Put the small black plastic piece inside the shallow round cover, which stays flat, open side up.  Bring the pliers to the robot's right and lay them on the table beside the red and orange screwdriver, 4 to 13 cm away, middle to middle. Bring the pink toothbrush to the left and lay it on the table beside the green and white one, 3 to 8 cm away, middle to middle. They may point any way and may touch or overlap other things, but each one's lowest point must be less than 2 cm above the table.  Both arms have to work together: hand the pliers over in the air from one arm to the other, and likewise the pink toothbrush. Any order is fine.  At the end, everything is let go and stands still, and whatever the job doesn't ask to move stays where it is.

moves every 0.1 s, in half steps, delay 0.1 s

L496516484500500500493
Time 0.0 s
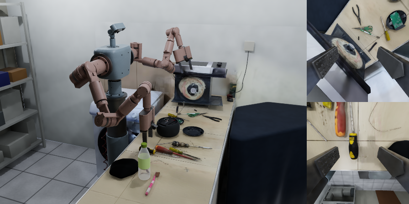C521 R490697605502600501466502406082e439663602 L566637790529595490415521452082e521619770

L495536468498500501493
L491566446504500505490
L492588431507498508492
L501610438513500512490
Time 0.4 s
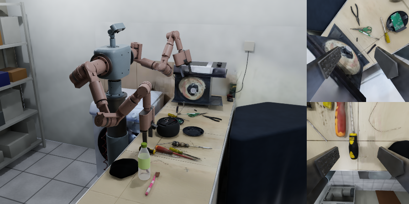C521 R490697605502600501466502406082e439663602 L565646782528596492416521451069e515625767

L512620451516502515493e466580506
L525622474519500517490e489570523
L534626494521498518492
L541624508519498518490
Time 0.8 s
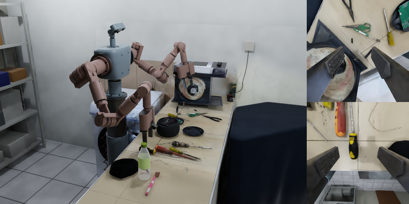C521 R490697605502600501466502406082e439663602 L570669774519598504414519453055e508639767

L546620515519498518493e532528546
L551616522519496517493e546520556
L553614528517498517495
L542594523511498513500
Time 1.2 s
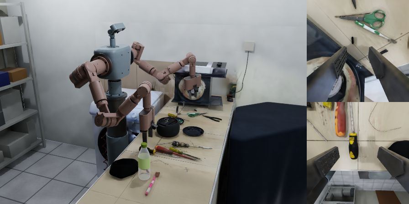C521 R490697605502600501466502406082e439663602 L580693776507598519413515453043e513643774

L534572517507498508500
L523552511506500506500
L516538509
L508520505
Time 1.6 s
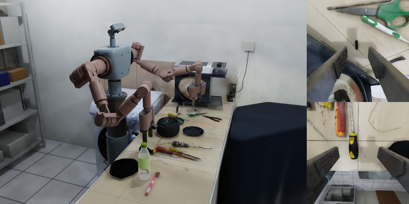C521 R490697605502600501466502406082e439663602 L587707779502597525412514454042e520641780

L501508502e509500514
Le508500510
hold
hold
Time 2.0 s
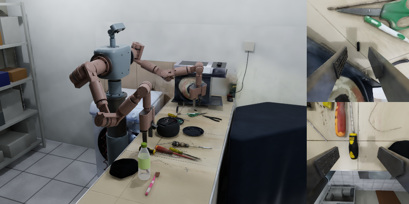C521 R490697605502600501466502406082e439663602 L588708780502597525412514454042e522641782

hold
L499518504501498502493
L503532508500496500493
L503540509500496500491
L501542508500498500493
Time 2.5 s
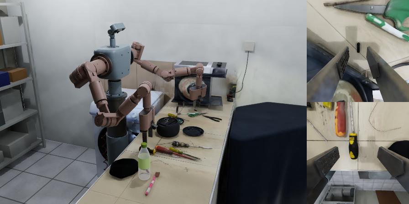C521 R490697605502600501466502406082e439663602 L588712781502597525413514453034e522642784

L501534508
L500526506
L499514504
L498506501
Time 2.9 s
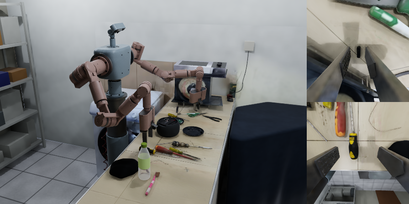C521 R490697605502600501466502406082e439663602 L588718782502597525413514452029e522644785

hold
hold
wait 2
L501504502498500501495
L499510504500498500495
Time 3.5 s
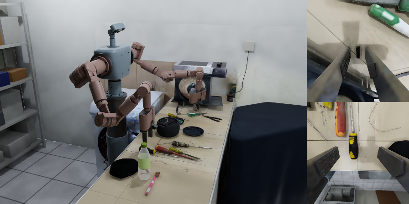C521 R490697605502600501466502406082e439663602 L588719782501597525413513452028e522645785

L499512504500498500490
L499510504500500500491
L499504503500500500481
L500500500500500500484
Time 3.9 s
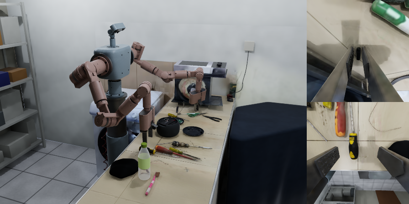C521 R490697605502600501466502406082e439663602 L588721783501597524413513452012e522645786

L501500502500500500493
L501500502500500500493
L500500500500500500493
L501476497
L500452494
L495430462499510496493
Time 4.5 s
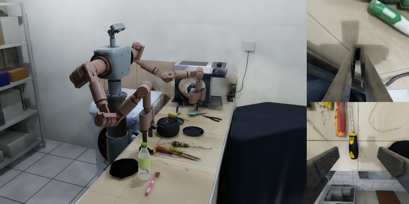C521 R490697605502600501466502406082e439663602 L588719783500597524413512452008e521645785

L489420428497522492493
L479444395496532489493
L474472375493540486493
L469492367490548484493e439536460
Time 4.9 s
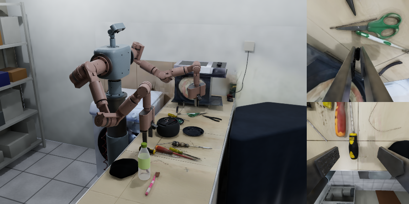C521 R490697605502600501466502406082e439663602 L586705767511597521407517467008e515644776

L469502367488550485493e442542474
L468506371488554485493
L468506369486556486493
L465506368483556489493
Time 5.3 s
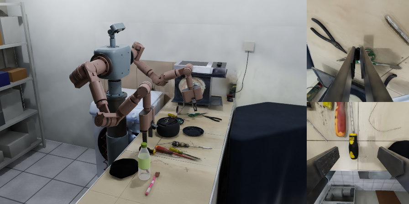C521 R490697605502600501466502406082e439663602 L580705740527596506404526503008e503651770

L467506367481556490493e476528504
L468504369480552492493e493522511
L469504373481552494493
L470504375482546496493
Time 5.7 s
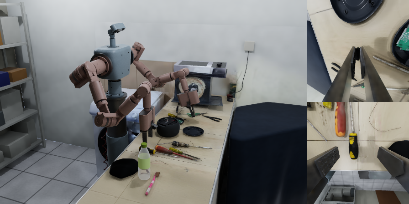C521 R490697605502600501466502406082e439663602 L573706712531593480414536537008e498655769

L469504373484542497493
L474502392489532498493e526472495
L479500414492522501493e531470497
L490500444496514499493
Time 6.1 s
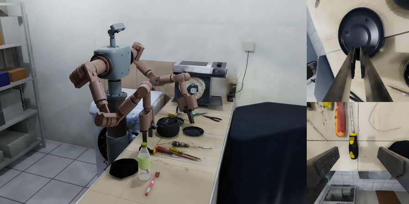C521 R490697605502600501466502406082e439663602 L566707688524590463428542555008e499651767

L494496460496508499493
L494498479
L497498492
hold
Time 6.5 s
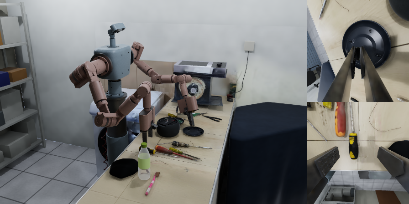C521 R490697605502600501466502406082e439663602 L566707681522589460431543558008e502648766

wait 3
L499518498
L499534496
L499536498
L499532498
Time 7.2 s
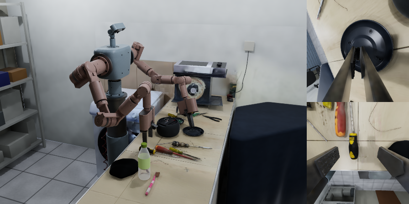C521 R490697605502600501466502406082e439663602 L566711680522589460431543558008e502648766

L499526498
L497520499
L500510500500500500514e512504509
L500504500500500500514e512502509
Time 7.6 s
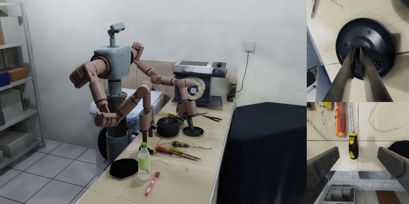C521 R490697605502600501466502406082e439663602 L565716679522589460431543558010e502648766

L504502505502502499509
hold
hold
hold
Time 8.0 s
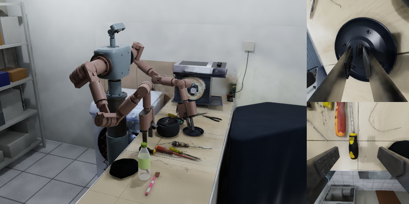C521 R490697605502600501466502406082e439663602 L565716680522589460431543558020e503649767

L498472505500500500513
L493442511500500500513
L493424515499500498525
L493420517499500498521
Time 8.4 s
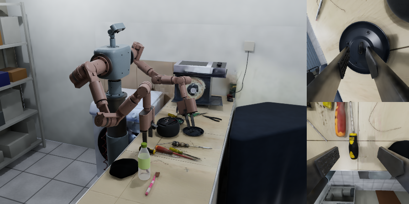C521 R490697605502600501466502406082e439663602 L564708681521589460431543559040e503649767

L495454508500500500507
L499486503e511498507
Le511500507
hold
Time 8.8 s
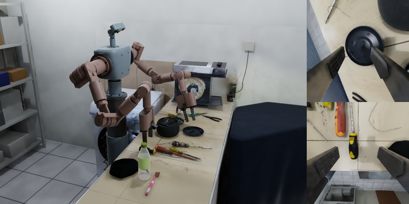C521 R490697605502600501466502406082e439663602 L563700683522589459431543559053e503649768

hold
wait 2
L504502501e502498499
L512506504503504497500e506494500
L525510510506508494500e513490502
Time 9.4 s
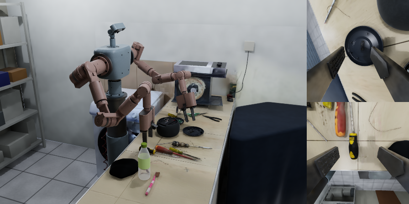C521 R490697605502600501466502406082e439663602 L563701683521589460432543559053e504649768

L538512518509512490500e520482503
L549514525513516489500e525476506
L560516531515518488500e532468506
L569516537516522486500e535464509
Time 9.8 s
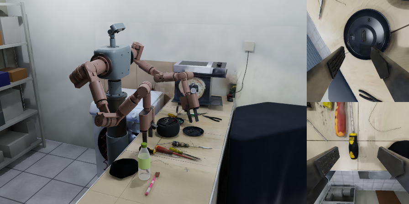C521 R490697605502600501466502406082e439663602 L571704687524590465442542570053e508645769

L573516544518524485500e538460510
L574516552521526486500e540454511
L577514559522530486500e541446513
L577508566522530486500e540444515
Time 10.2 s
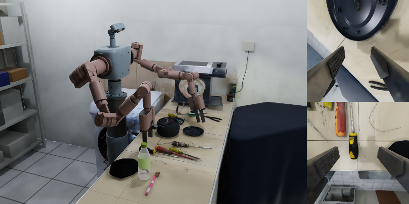C521 R490697605502600501466502406082e439663602 L586708697527592473462536585053e516636771

L574506569522532486500e538440516
L567504574523534487500e537436519
L557500575522536490500e537432521
L551496575523536492500e533434522
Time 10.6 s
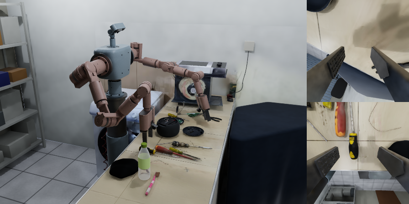C521 R490697605502600501466502406082e439663602 L600710712531593482490522597053e524623774

L542494576521536493500e528430520
L534492577521536493500e526422518
L527486573519536495500e521426522
L514486567518536496500e516434522
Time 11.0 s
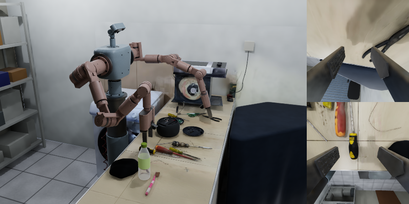C521 R490697605502600501466502406082e439663602 L608710727531594488520506598053e530609779

L506486564516534496500e516432526
L499482556514534497500e511436526
L494484549512532498500e508442523
L490484542510528498500e506448521
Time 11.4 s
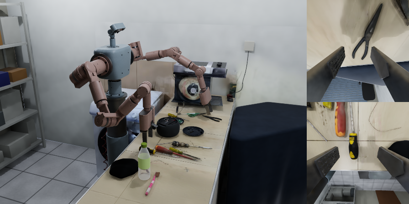C521 R490697605502600501466502406082e439663602 L608708740530595491545494589053e532596784

L487486535508526499500e503456520
L487488528506522500500e502462516
L489490521504516501500e501470515
L490492514504512499500e500478511
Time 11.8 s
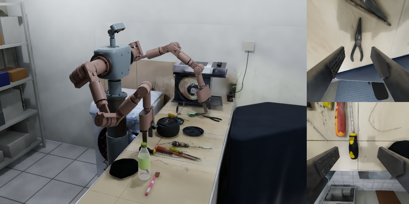C521 R490697605502600501466502406082e439663602 L605706747529595492561488579053e533588787

L495494508502508499500e500486506
L499496503e501494502
hold
hold
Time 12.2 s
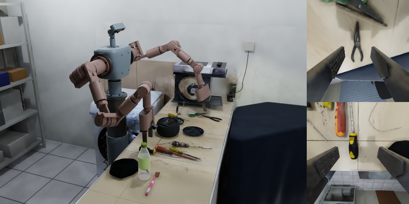C521 R490697605502600501466502406082e439663602 L605705748529595491565487575053e533586789

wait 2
L506522498500500500494
L511540496500500500494
L509554497500500500492
L511556496500500500494
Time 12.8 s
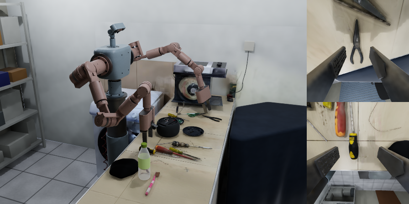C521 R490697605502600501466502406082e439663602 L606710748529595491564487576046e534590788

L509548497
L506536498
L502520499
L500508500
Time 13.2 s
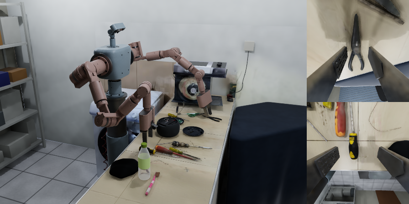C521 R490697605502600501466502406082e439663602 L608718748529595491564487576043e535600788

hold
hold
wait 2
R507488512500496500500 L502506499500502500495
R513474525499490498500 L503512497500502500495
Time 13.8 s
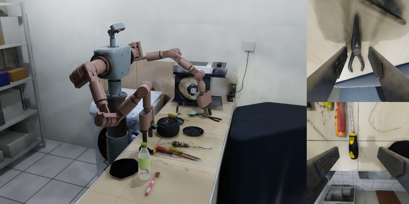C521 R490697605502600501466502406082e440663602 L609718747529595491564487575041e535601788

R522452543499480496500 L501514497500500500490
R529438556498472494500e540454494 L501512497500502500491
R538432569498462490500e545444494 L500506500500502500467
R541430572498454490500 L498502501500500500470
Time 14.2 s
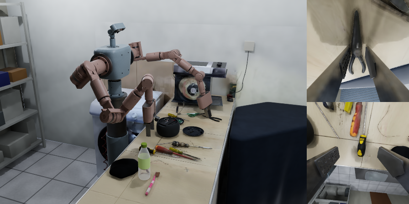C521 R494687615504600501482502402082e447657603 L609720747529595491566487574026e535603788

R544438580498450490500 L500478500500498500479
R547446587500448489500 L500456500500498500479
R549458593502444489500e538450510 L490422497500510500479
R549466595502442489500e531450504 L479398495500520500490
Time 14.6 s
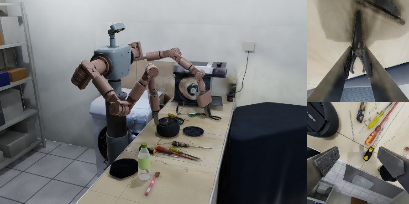C521 R503676632511599504519501402082e456648608 L607715747528596491566488574022e535597788

R549478593502442489500 L448398487499532498490
R552486596504444488500 L421412482499542498490
R551492599507446489500 L401432479498552501490
R551496599507446491500e527476535 L396446478497558499490
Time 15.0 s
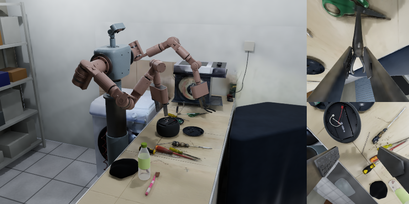C521 R513672651516598512558500419082e463641612 L594698744525596484584487553022e533576795

R549498599508450493500e528474541 L390458478497560499490
R549496599509452495500 L387460477498562501490
R548498602507458495500 L388464473498560501490
R548498602507462495500 L390466466498560501490
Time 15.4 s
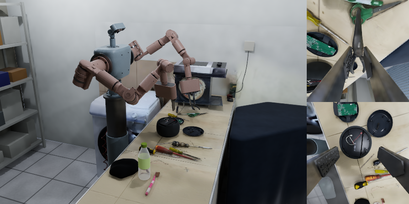C521 R524671672514596523584501446082e468636621 L571690740515596475599488511022e531564805

R544502599506472498500 L397472450500554500490
R540504594504484499500 L404476439500548500490
R529504575502492499500 L431488440500536500490
R522504560 L455494442500526500490
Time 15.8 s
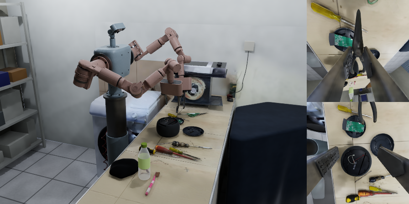C521 R532672691511595529592501462082e473631634 L551684729504595471596488474022e529561806

R516504543 L474500452500516500490
R512502534 L482500462500510500490
R506502517 L491500480
R502500506 L496500495
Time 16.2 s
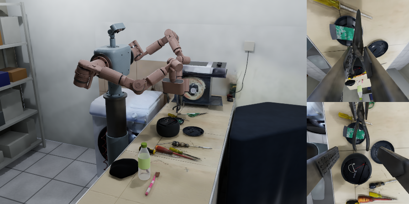C521 R535673699511595529593501462082e475628641 L546684721501596471592487463022e528563800

hold
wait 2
R508520505
R517542513
R516552515500500500495
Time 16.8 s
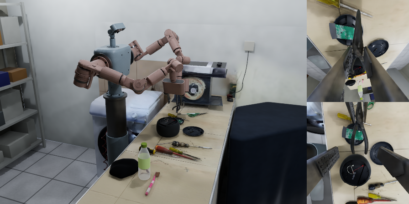C521 R537675700512595529593500462082e475628642 L545684720501596471592487462022e528563800

R511556517500500500495
R505546513500500500493
R502532510500500500494
R500516506500500500460
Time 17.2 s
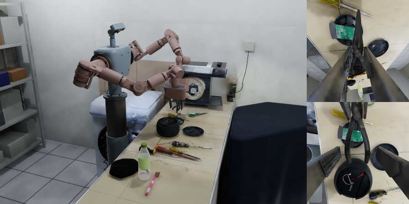C521 R540685703512595529593500462073e474632644 L545684720501596471592487462022e528563800

R499506503500500500460
R500500500500500500460e502492495
R500500500500500500460e502492495
R502500499500500500460
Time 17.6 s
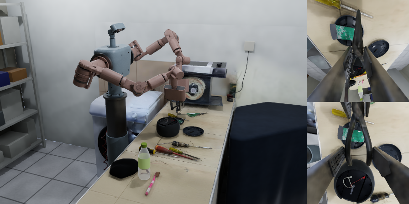C521 R539687704511595529592501462055e474632645 L545685721501596471592488462022e528564799

hold
hold
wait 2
L499500498500500500524
L499500498500500500524
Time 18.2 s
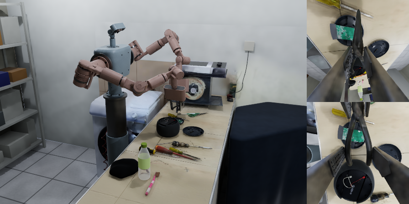C521 R539687704511595529593501462055e474632644 L545685721501596471592488462026e528564800

L500500500498500501516
hold
hold
hold
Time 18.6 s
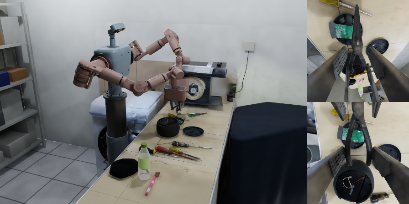C521 R539687704511595529593501462055e474632644 L545684720501595470592487462045e528563800

L501482502
L500464500
R489502476 L502450499
R480502452 L502444499
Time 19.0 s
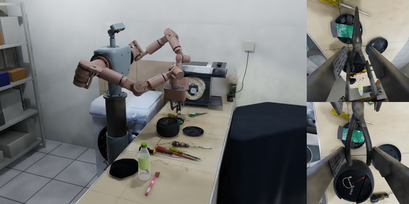C521 R539686703512595529593500462055e474633643 L545680720501595470591487462045e527561801

R476508411498512501490 L502452499
R473512384500524500490 L502462499
R473518367500536500490 L501480502
R476520362500546500490 L500494500
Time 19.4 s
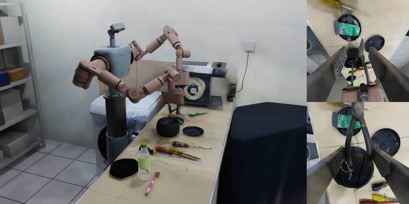C521 R535687685516595527587500451055e469639629 L545671720501595470591487462045e525557803

R476520364498550501490
R476520362498554501490
R476518364500558500490
R476520362500562500490
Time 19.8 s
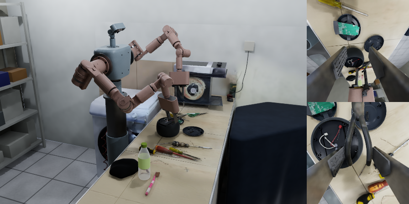C521 R530691658524595520562500422055e458648611 L545671720501595470591487462045e525556803

R476520364498562501490
R476518364498562501490
R476518364498562501490
R474518365498560501490
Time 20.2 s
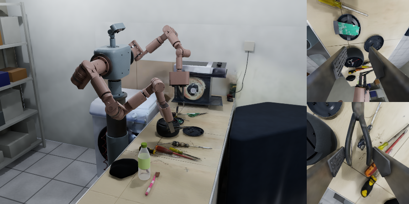C521 R526694630530595507520501402055e447652599 L545671720501595470592487462045e525556803

R474520365500556500490
R474522365500552500490
R479542371498548501490
R484560380498542501490
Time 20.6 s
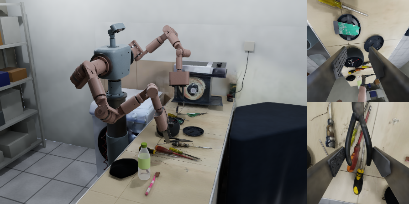C521 R521699603531595494480501402055e437655592 L545671720501595470592487462045e525556803

R492576420500526500490
R500582453500514500490
R503568480501506502490
R502552495
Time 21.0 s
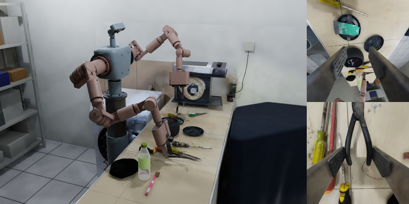C521 R520714587529595489463500407055e431659591 L545671720501595470592487462045e525556803

R502536499
R502524499
R502512499
R501504502
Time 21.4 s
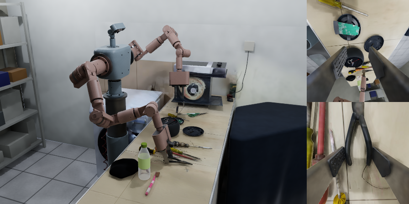C521 R521720586528595489462500407055e430661592 L545671720501595470592487462045e525556803

hold
hold
R500500500500500500514
R500502500500500500511
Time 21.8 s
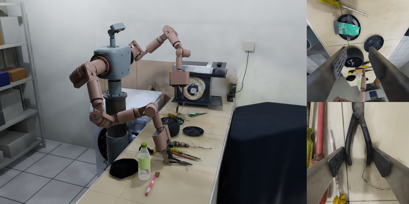C521 R521720587528595489462500407056e430661592 L545671720501595470592487462045e525556803

R500500500500500500508
hold
hold
hold
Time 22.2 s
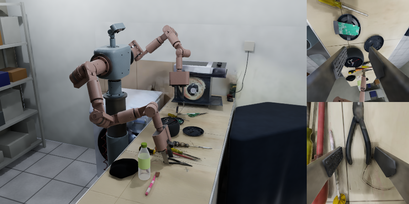C521 R521720587528595489462500407066e430661592 L545671720501595470592487462045e525556803

hold
R498478501
R496454501
R499418496498492501500
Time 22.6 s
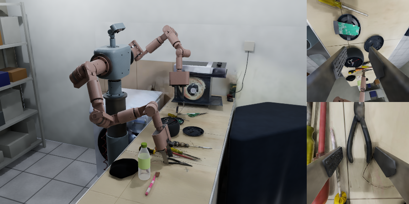C521 R520718587528595489463500407066e431660592 L545671720501595470592487462045e525556803

R498392488498486501500
R499378475497474503500
R500376466496464506500
R503374454494460506495
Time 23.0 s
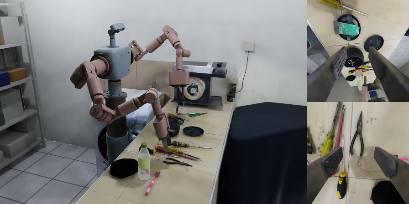C521 R520697585527596492478498402066e435649586 L545671720501595470592487462045e525556803

R503376450494454506495
R493388434492450507495
R484398421490450508500
R470420405489448506495
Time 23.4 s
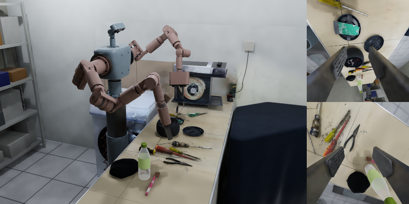C521 R519673573524597496516492402059e439631579 L545671720501595470592487462045e525556803

R463438397489446504500
R451464388488446502494
R446478386488446502495
R441490383488450502495
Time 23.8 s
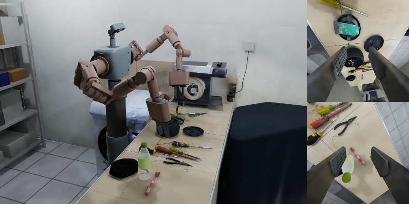C521 R510663552522598497558484420051e434618572 L545671720501595470592487462045e525556803

R441492385489450500500
R440502388489454498500
R441510390490458497500
R445542401492462496500
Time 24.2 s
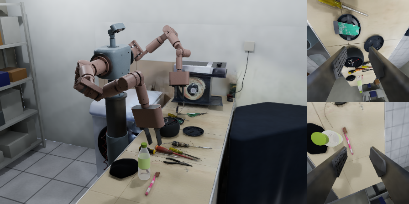C521 R499663529524597497584478450047e426612567 L545671720501595470592487462045e525556803

R450568416492466496500
R463600450495476498500
R477618477497488499500
R484626497501494502500
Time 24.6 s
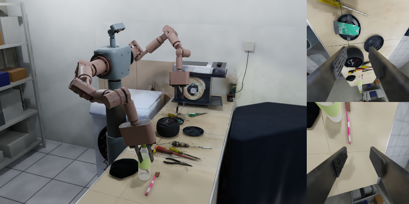C521 R490679514527596497592474471047e421614566 L545671720501595470592487462045e525556803

R490624508
R493604511e491564510
R493584509e493554509
R496560508
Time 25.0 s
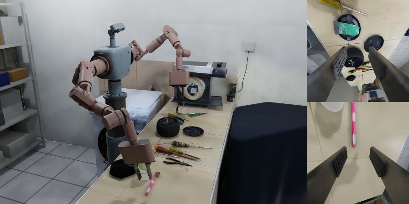C521 R489701515526596498593474473047e419625567 L545671720501595470592487462045e525556803

R498546505
R499522503
R499508503
hold
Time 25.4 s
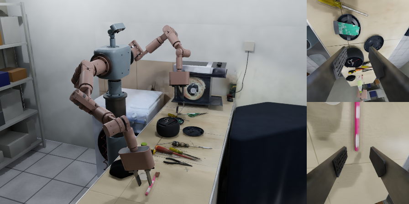C521 R489708516526597498593475473047e419630568 L545671720501595470592487462045e525556803

hold
hold
R506522500499502498485
R511544500499506498485
R510548505500504500490
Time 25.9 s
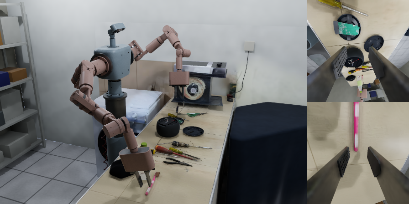C521 R490711516527596497592473472034e419631568 L545671720501595470592487462045e525556803

R510540505501502502495
R505522502
R503506503
hold
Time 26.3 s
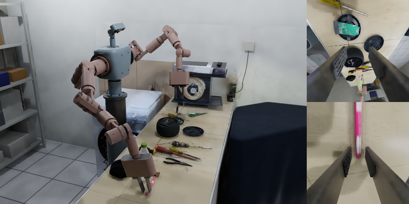C521 R490718516526597498592475470027e422633570 L545671720501595470592487462045e525556803

hold
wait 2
R502508499
R502516499
R503516501500500500491
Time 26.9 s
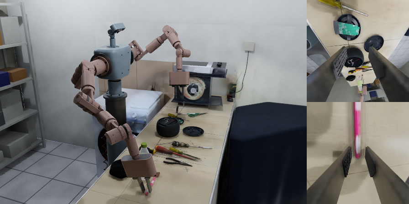C521 R491719516526597497592474470027e422633570 L545671720501595470592487462045e525556803

R503512501500500500491
R503508501500500500478
R500504500500500500481
R500500500500500500490
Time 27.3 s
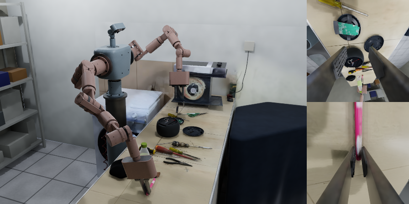C521 R492721516526596497592474470011e424633571 L545671720501595470592487462045e525556803

R500500500500500500490
R500500500500500500490
R499474498
R499448496
R499408492
R498380490
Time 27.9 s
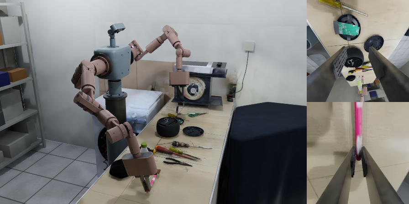C521 R492714517526596498592474470011e423631570 L545671720501595470592487462045e525556803

R500364489
R498362488
R504362494
R509362501
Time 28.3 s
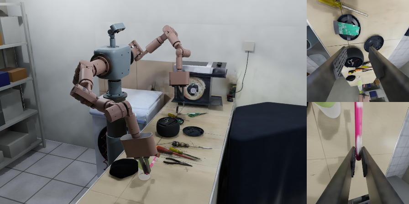C521 R491687515526596498592474470011e422620567 L545671720501595470592487462045e525556803

R522374530
R536384557
R548424587
R560456606
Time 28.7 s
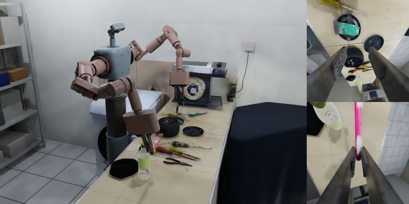C521 R496663523527596497591474469011e425611567 L545671720501595470592487462045e525556803

R557490617
R557504622
R548512625501498504490e544544529
R543514629502498506490e553540534
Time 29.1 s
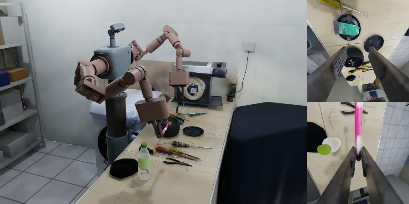C521 R507659547526596497591474469011e430616570 L545671720501595470592487462045e525556803

R535516632502498506490
R527516633500498506490
R517520634501498508490 L492500496504500501500
R510522634503498508490 L485502493509500501500
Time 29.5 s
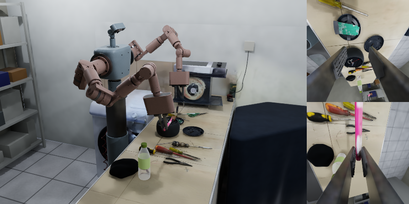C521 R514662573522597498592478467011e440623577 L545671720501596470592487462045e524556802

R505522637503498508490 L473506491517500500500
R502522635503498508490 L468508488523498500500
R502522635503500508490 L465508487527500499500
R502522635503500508490 L467508486527500499500
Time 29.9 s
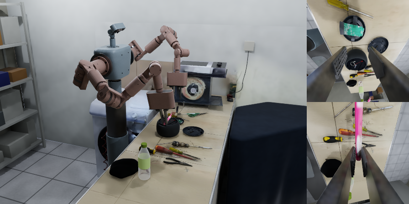C521 R515667601517599500592484465011e449629587 L540672718500599483592493462045e519556791

R503522637503498508490 L471506489522500501500
R501522638503498508490 L475506490517500500500
R501522638503500508490 L480506492513500500500
R500522636503500508490 L482506492508500499500e498520482
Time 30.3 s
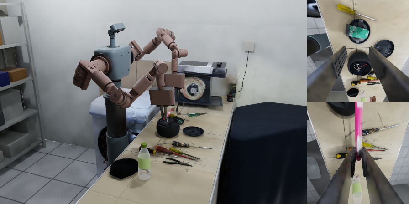C521 R515671628511599502593490464011e459634602 L535672716501600497593498462045e512559778

R503522637503498508490 L490502497e510516498
R503522637503498508490 L496502499
R507522638502500506490e531500586
R509524637504500505490e528496588
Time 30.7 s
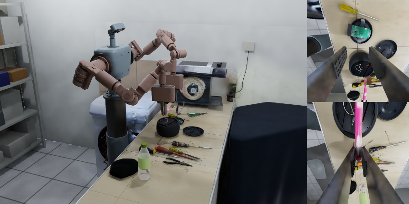C521 R515676656505600503593496462011e468637620 L532673715501600500593499462045e512561776

R518526632
R524528630501500504490
R526524608 Le513510508
R525520587 Le516512509
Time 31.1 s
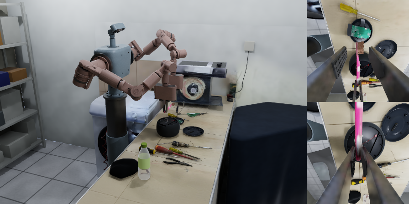C521 R519682682502600505592500462011e472636638 L532673715501600500593499463045e512562777

R519514559
R515510541
R507504521
R502500506e504490499
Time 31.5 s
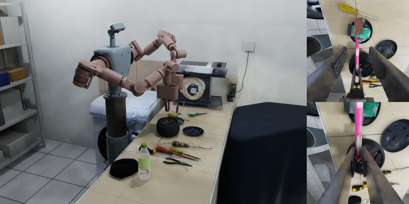C521 R523685693502600505592500462011e474634648 L532673715501600500593499462045e514563778

Re502492493
hold
hold
hold
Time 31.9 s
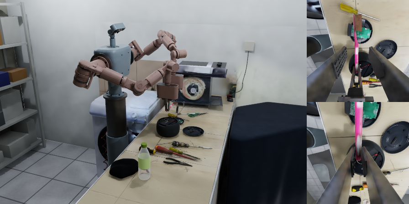C521 R523685694502600505593500462011e474632648 L532673715501600500593499462045e514563778

L498520505
L498538511
L497546510501500502491
L499548504501500502491
L499540503500500500490
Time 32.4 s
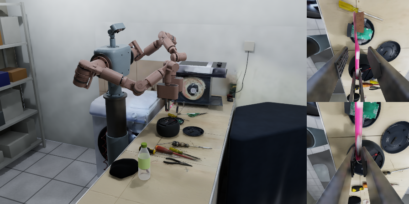C521 R523685694502600505593500462011e474632648 L532680716500600500593500463038e516565778

L501530502500500500493e516524503
L500516500500500500468e515518505
L498508501500500500470
L500500500500500500490
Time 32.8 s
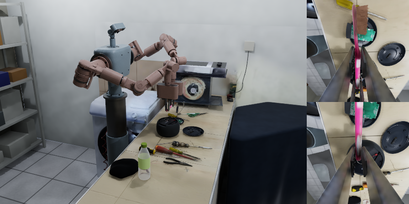C521 R523685694502600505593500462011e474632648 L532685717500600500593500463011e518569777

L500498500500500500490
L500500500500500500490
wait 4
R500500500501500502525
R500500500501500502525
R498500501500500500514
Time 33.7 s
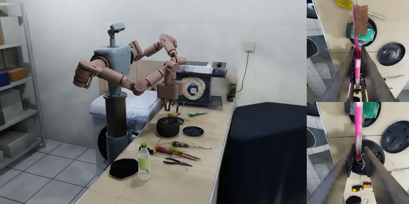C521 R523685693501600505592501462027e474632648 L532685717500600500593500463011e518569777

hold
hold
hold
R497484491
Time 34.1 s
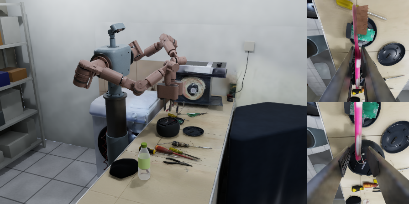C521 R523685694502600505593500462034e474632648 L532685717500600500593500463011e518569778

R493466481
R483450453 L508502523
R473442431 L518502544
R467454410 L530508566500476500490
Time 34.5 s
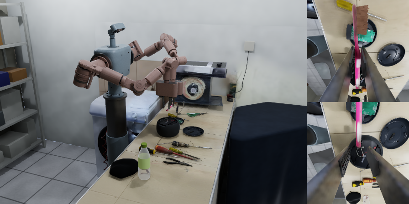C521 R520677687502600505593500463034e474631642 L533686720500600500593500463011e520569780

R464470400 L537514578500450500490e529482557
R468482412e485502416 L533514573500438500490e523482551
R475488430e485496429 L529514562500434500490
R482492449 L526514554500434500490
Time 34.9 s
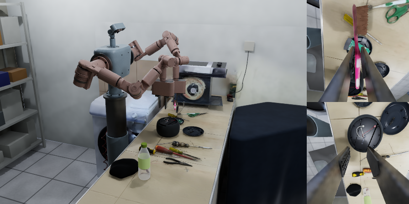C521 R513671670502600506593500462034e472631628 L540688734500600501600500499011e524565789

R486492461 L524514553500434500490
R493496479 L522514549500434500490
R498500494 L521512548500434500490
L521512546499432498490
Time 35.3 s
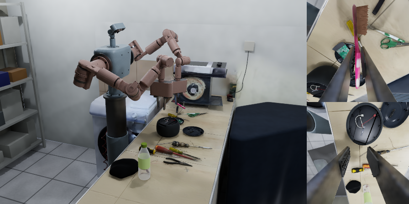C521 R511670663502600505592500462034e470631621 L544692745500600501588500547011e525562793

Re499486485 L521512546499432498490
Re498484482 L521514546500434500490
R501498496 L521514546500434500490
L521518546500432500490
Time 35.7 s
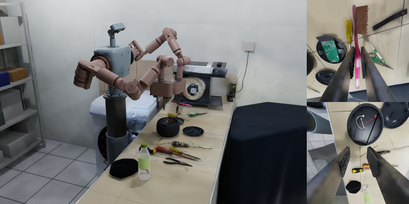C521 R511670664502600505593500462034e470629620 L548695754501600500554499584011e524559795

L520520544500432500490
L521524546500432500490
L521528548500434500490
L521542546500434500490
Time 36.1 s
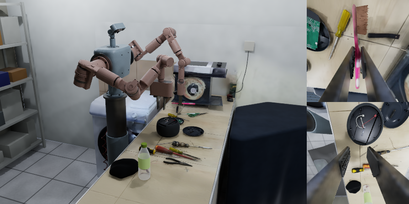C521 R511670663502600505593500462034e470629619 L553699763501600500505500600011e525560796

Re498488488 L519554546500432500490
Re500486487 L513568536501452502490
L507578525501470502490
L500566513500486500490
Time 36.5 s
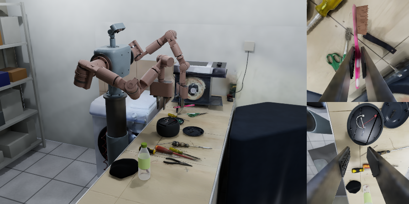C521 R511670663502600505593500462034e470627618 L556711771500600500466500594011e529566796

L499550504
L498534501
L498526501
L500514500
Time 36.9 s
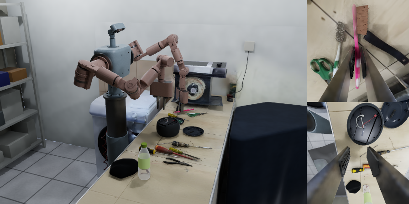C521 R511670663502600505593500462034e470627618 L556720773500600500462500592011e532574795

L500504500
hold
hold
hold
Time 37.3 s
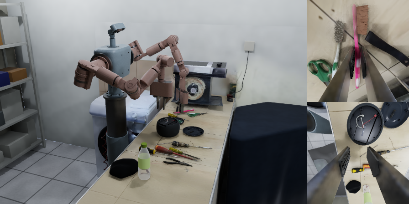C521 R511670663502600505593500462034e470627618 L556721772500600500462500592011e533575795

L500500500500500500514
L500500500500500500513
L500500500500500500509
hold
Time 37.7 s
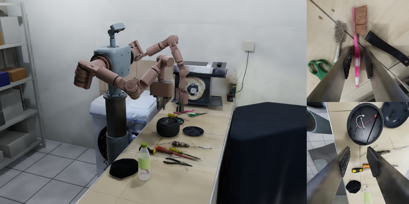C521 R511670663502600505593500462034e470627618 L556721772500600500462500592023e533575795

hold
hold
L500476500
L500454500
L504422501
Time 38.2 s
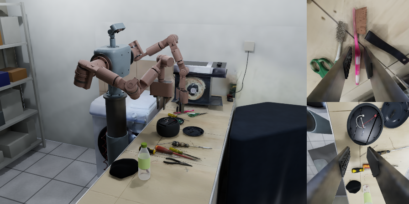C521 R511670663502600505593500462034e470627618 L556718772501600500462500592023e532572795

L502402499
L504412499
L504432499
L502466499
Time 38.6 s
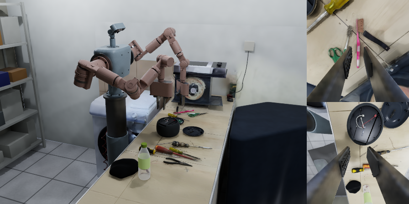C521 R511670663502600505593500462034e470627618 L556701772501600500462500592023e526560797

L502488499
hold
hold
hold
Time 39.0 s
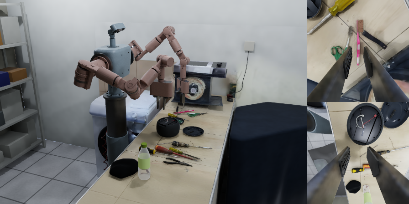C521 R511670663502600505593500462034e470627618 L557698772501600500462501592023e525557798

hold
hold
hold
hold
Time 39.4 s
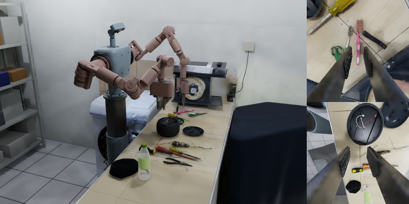C521 R511670663502600505593500462034e470627618 L557698772501600500462501592023e525557798

hold
hold
hold
hold
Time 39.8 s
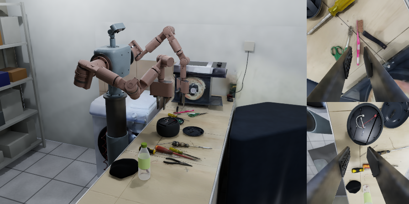C521 R511670663502600505593500462034e470627618 L557698772501600500461501592023e525557798

hold
hold
hold
hold
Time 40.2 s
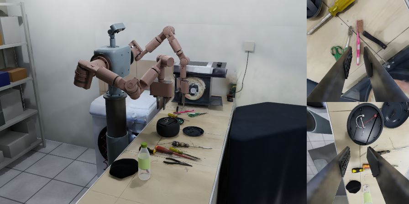C521 R511670663502600505593500462034e470627618 L557698772501600500461501592023e525557798

done
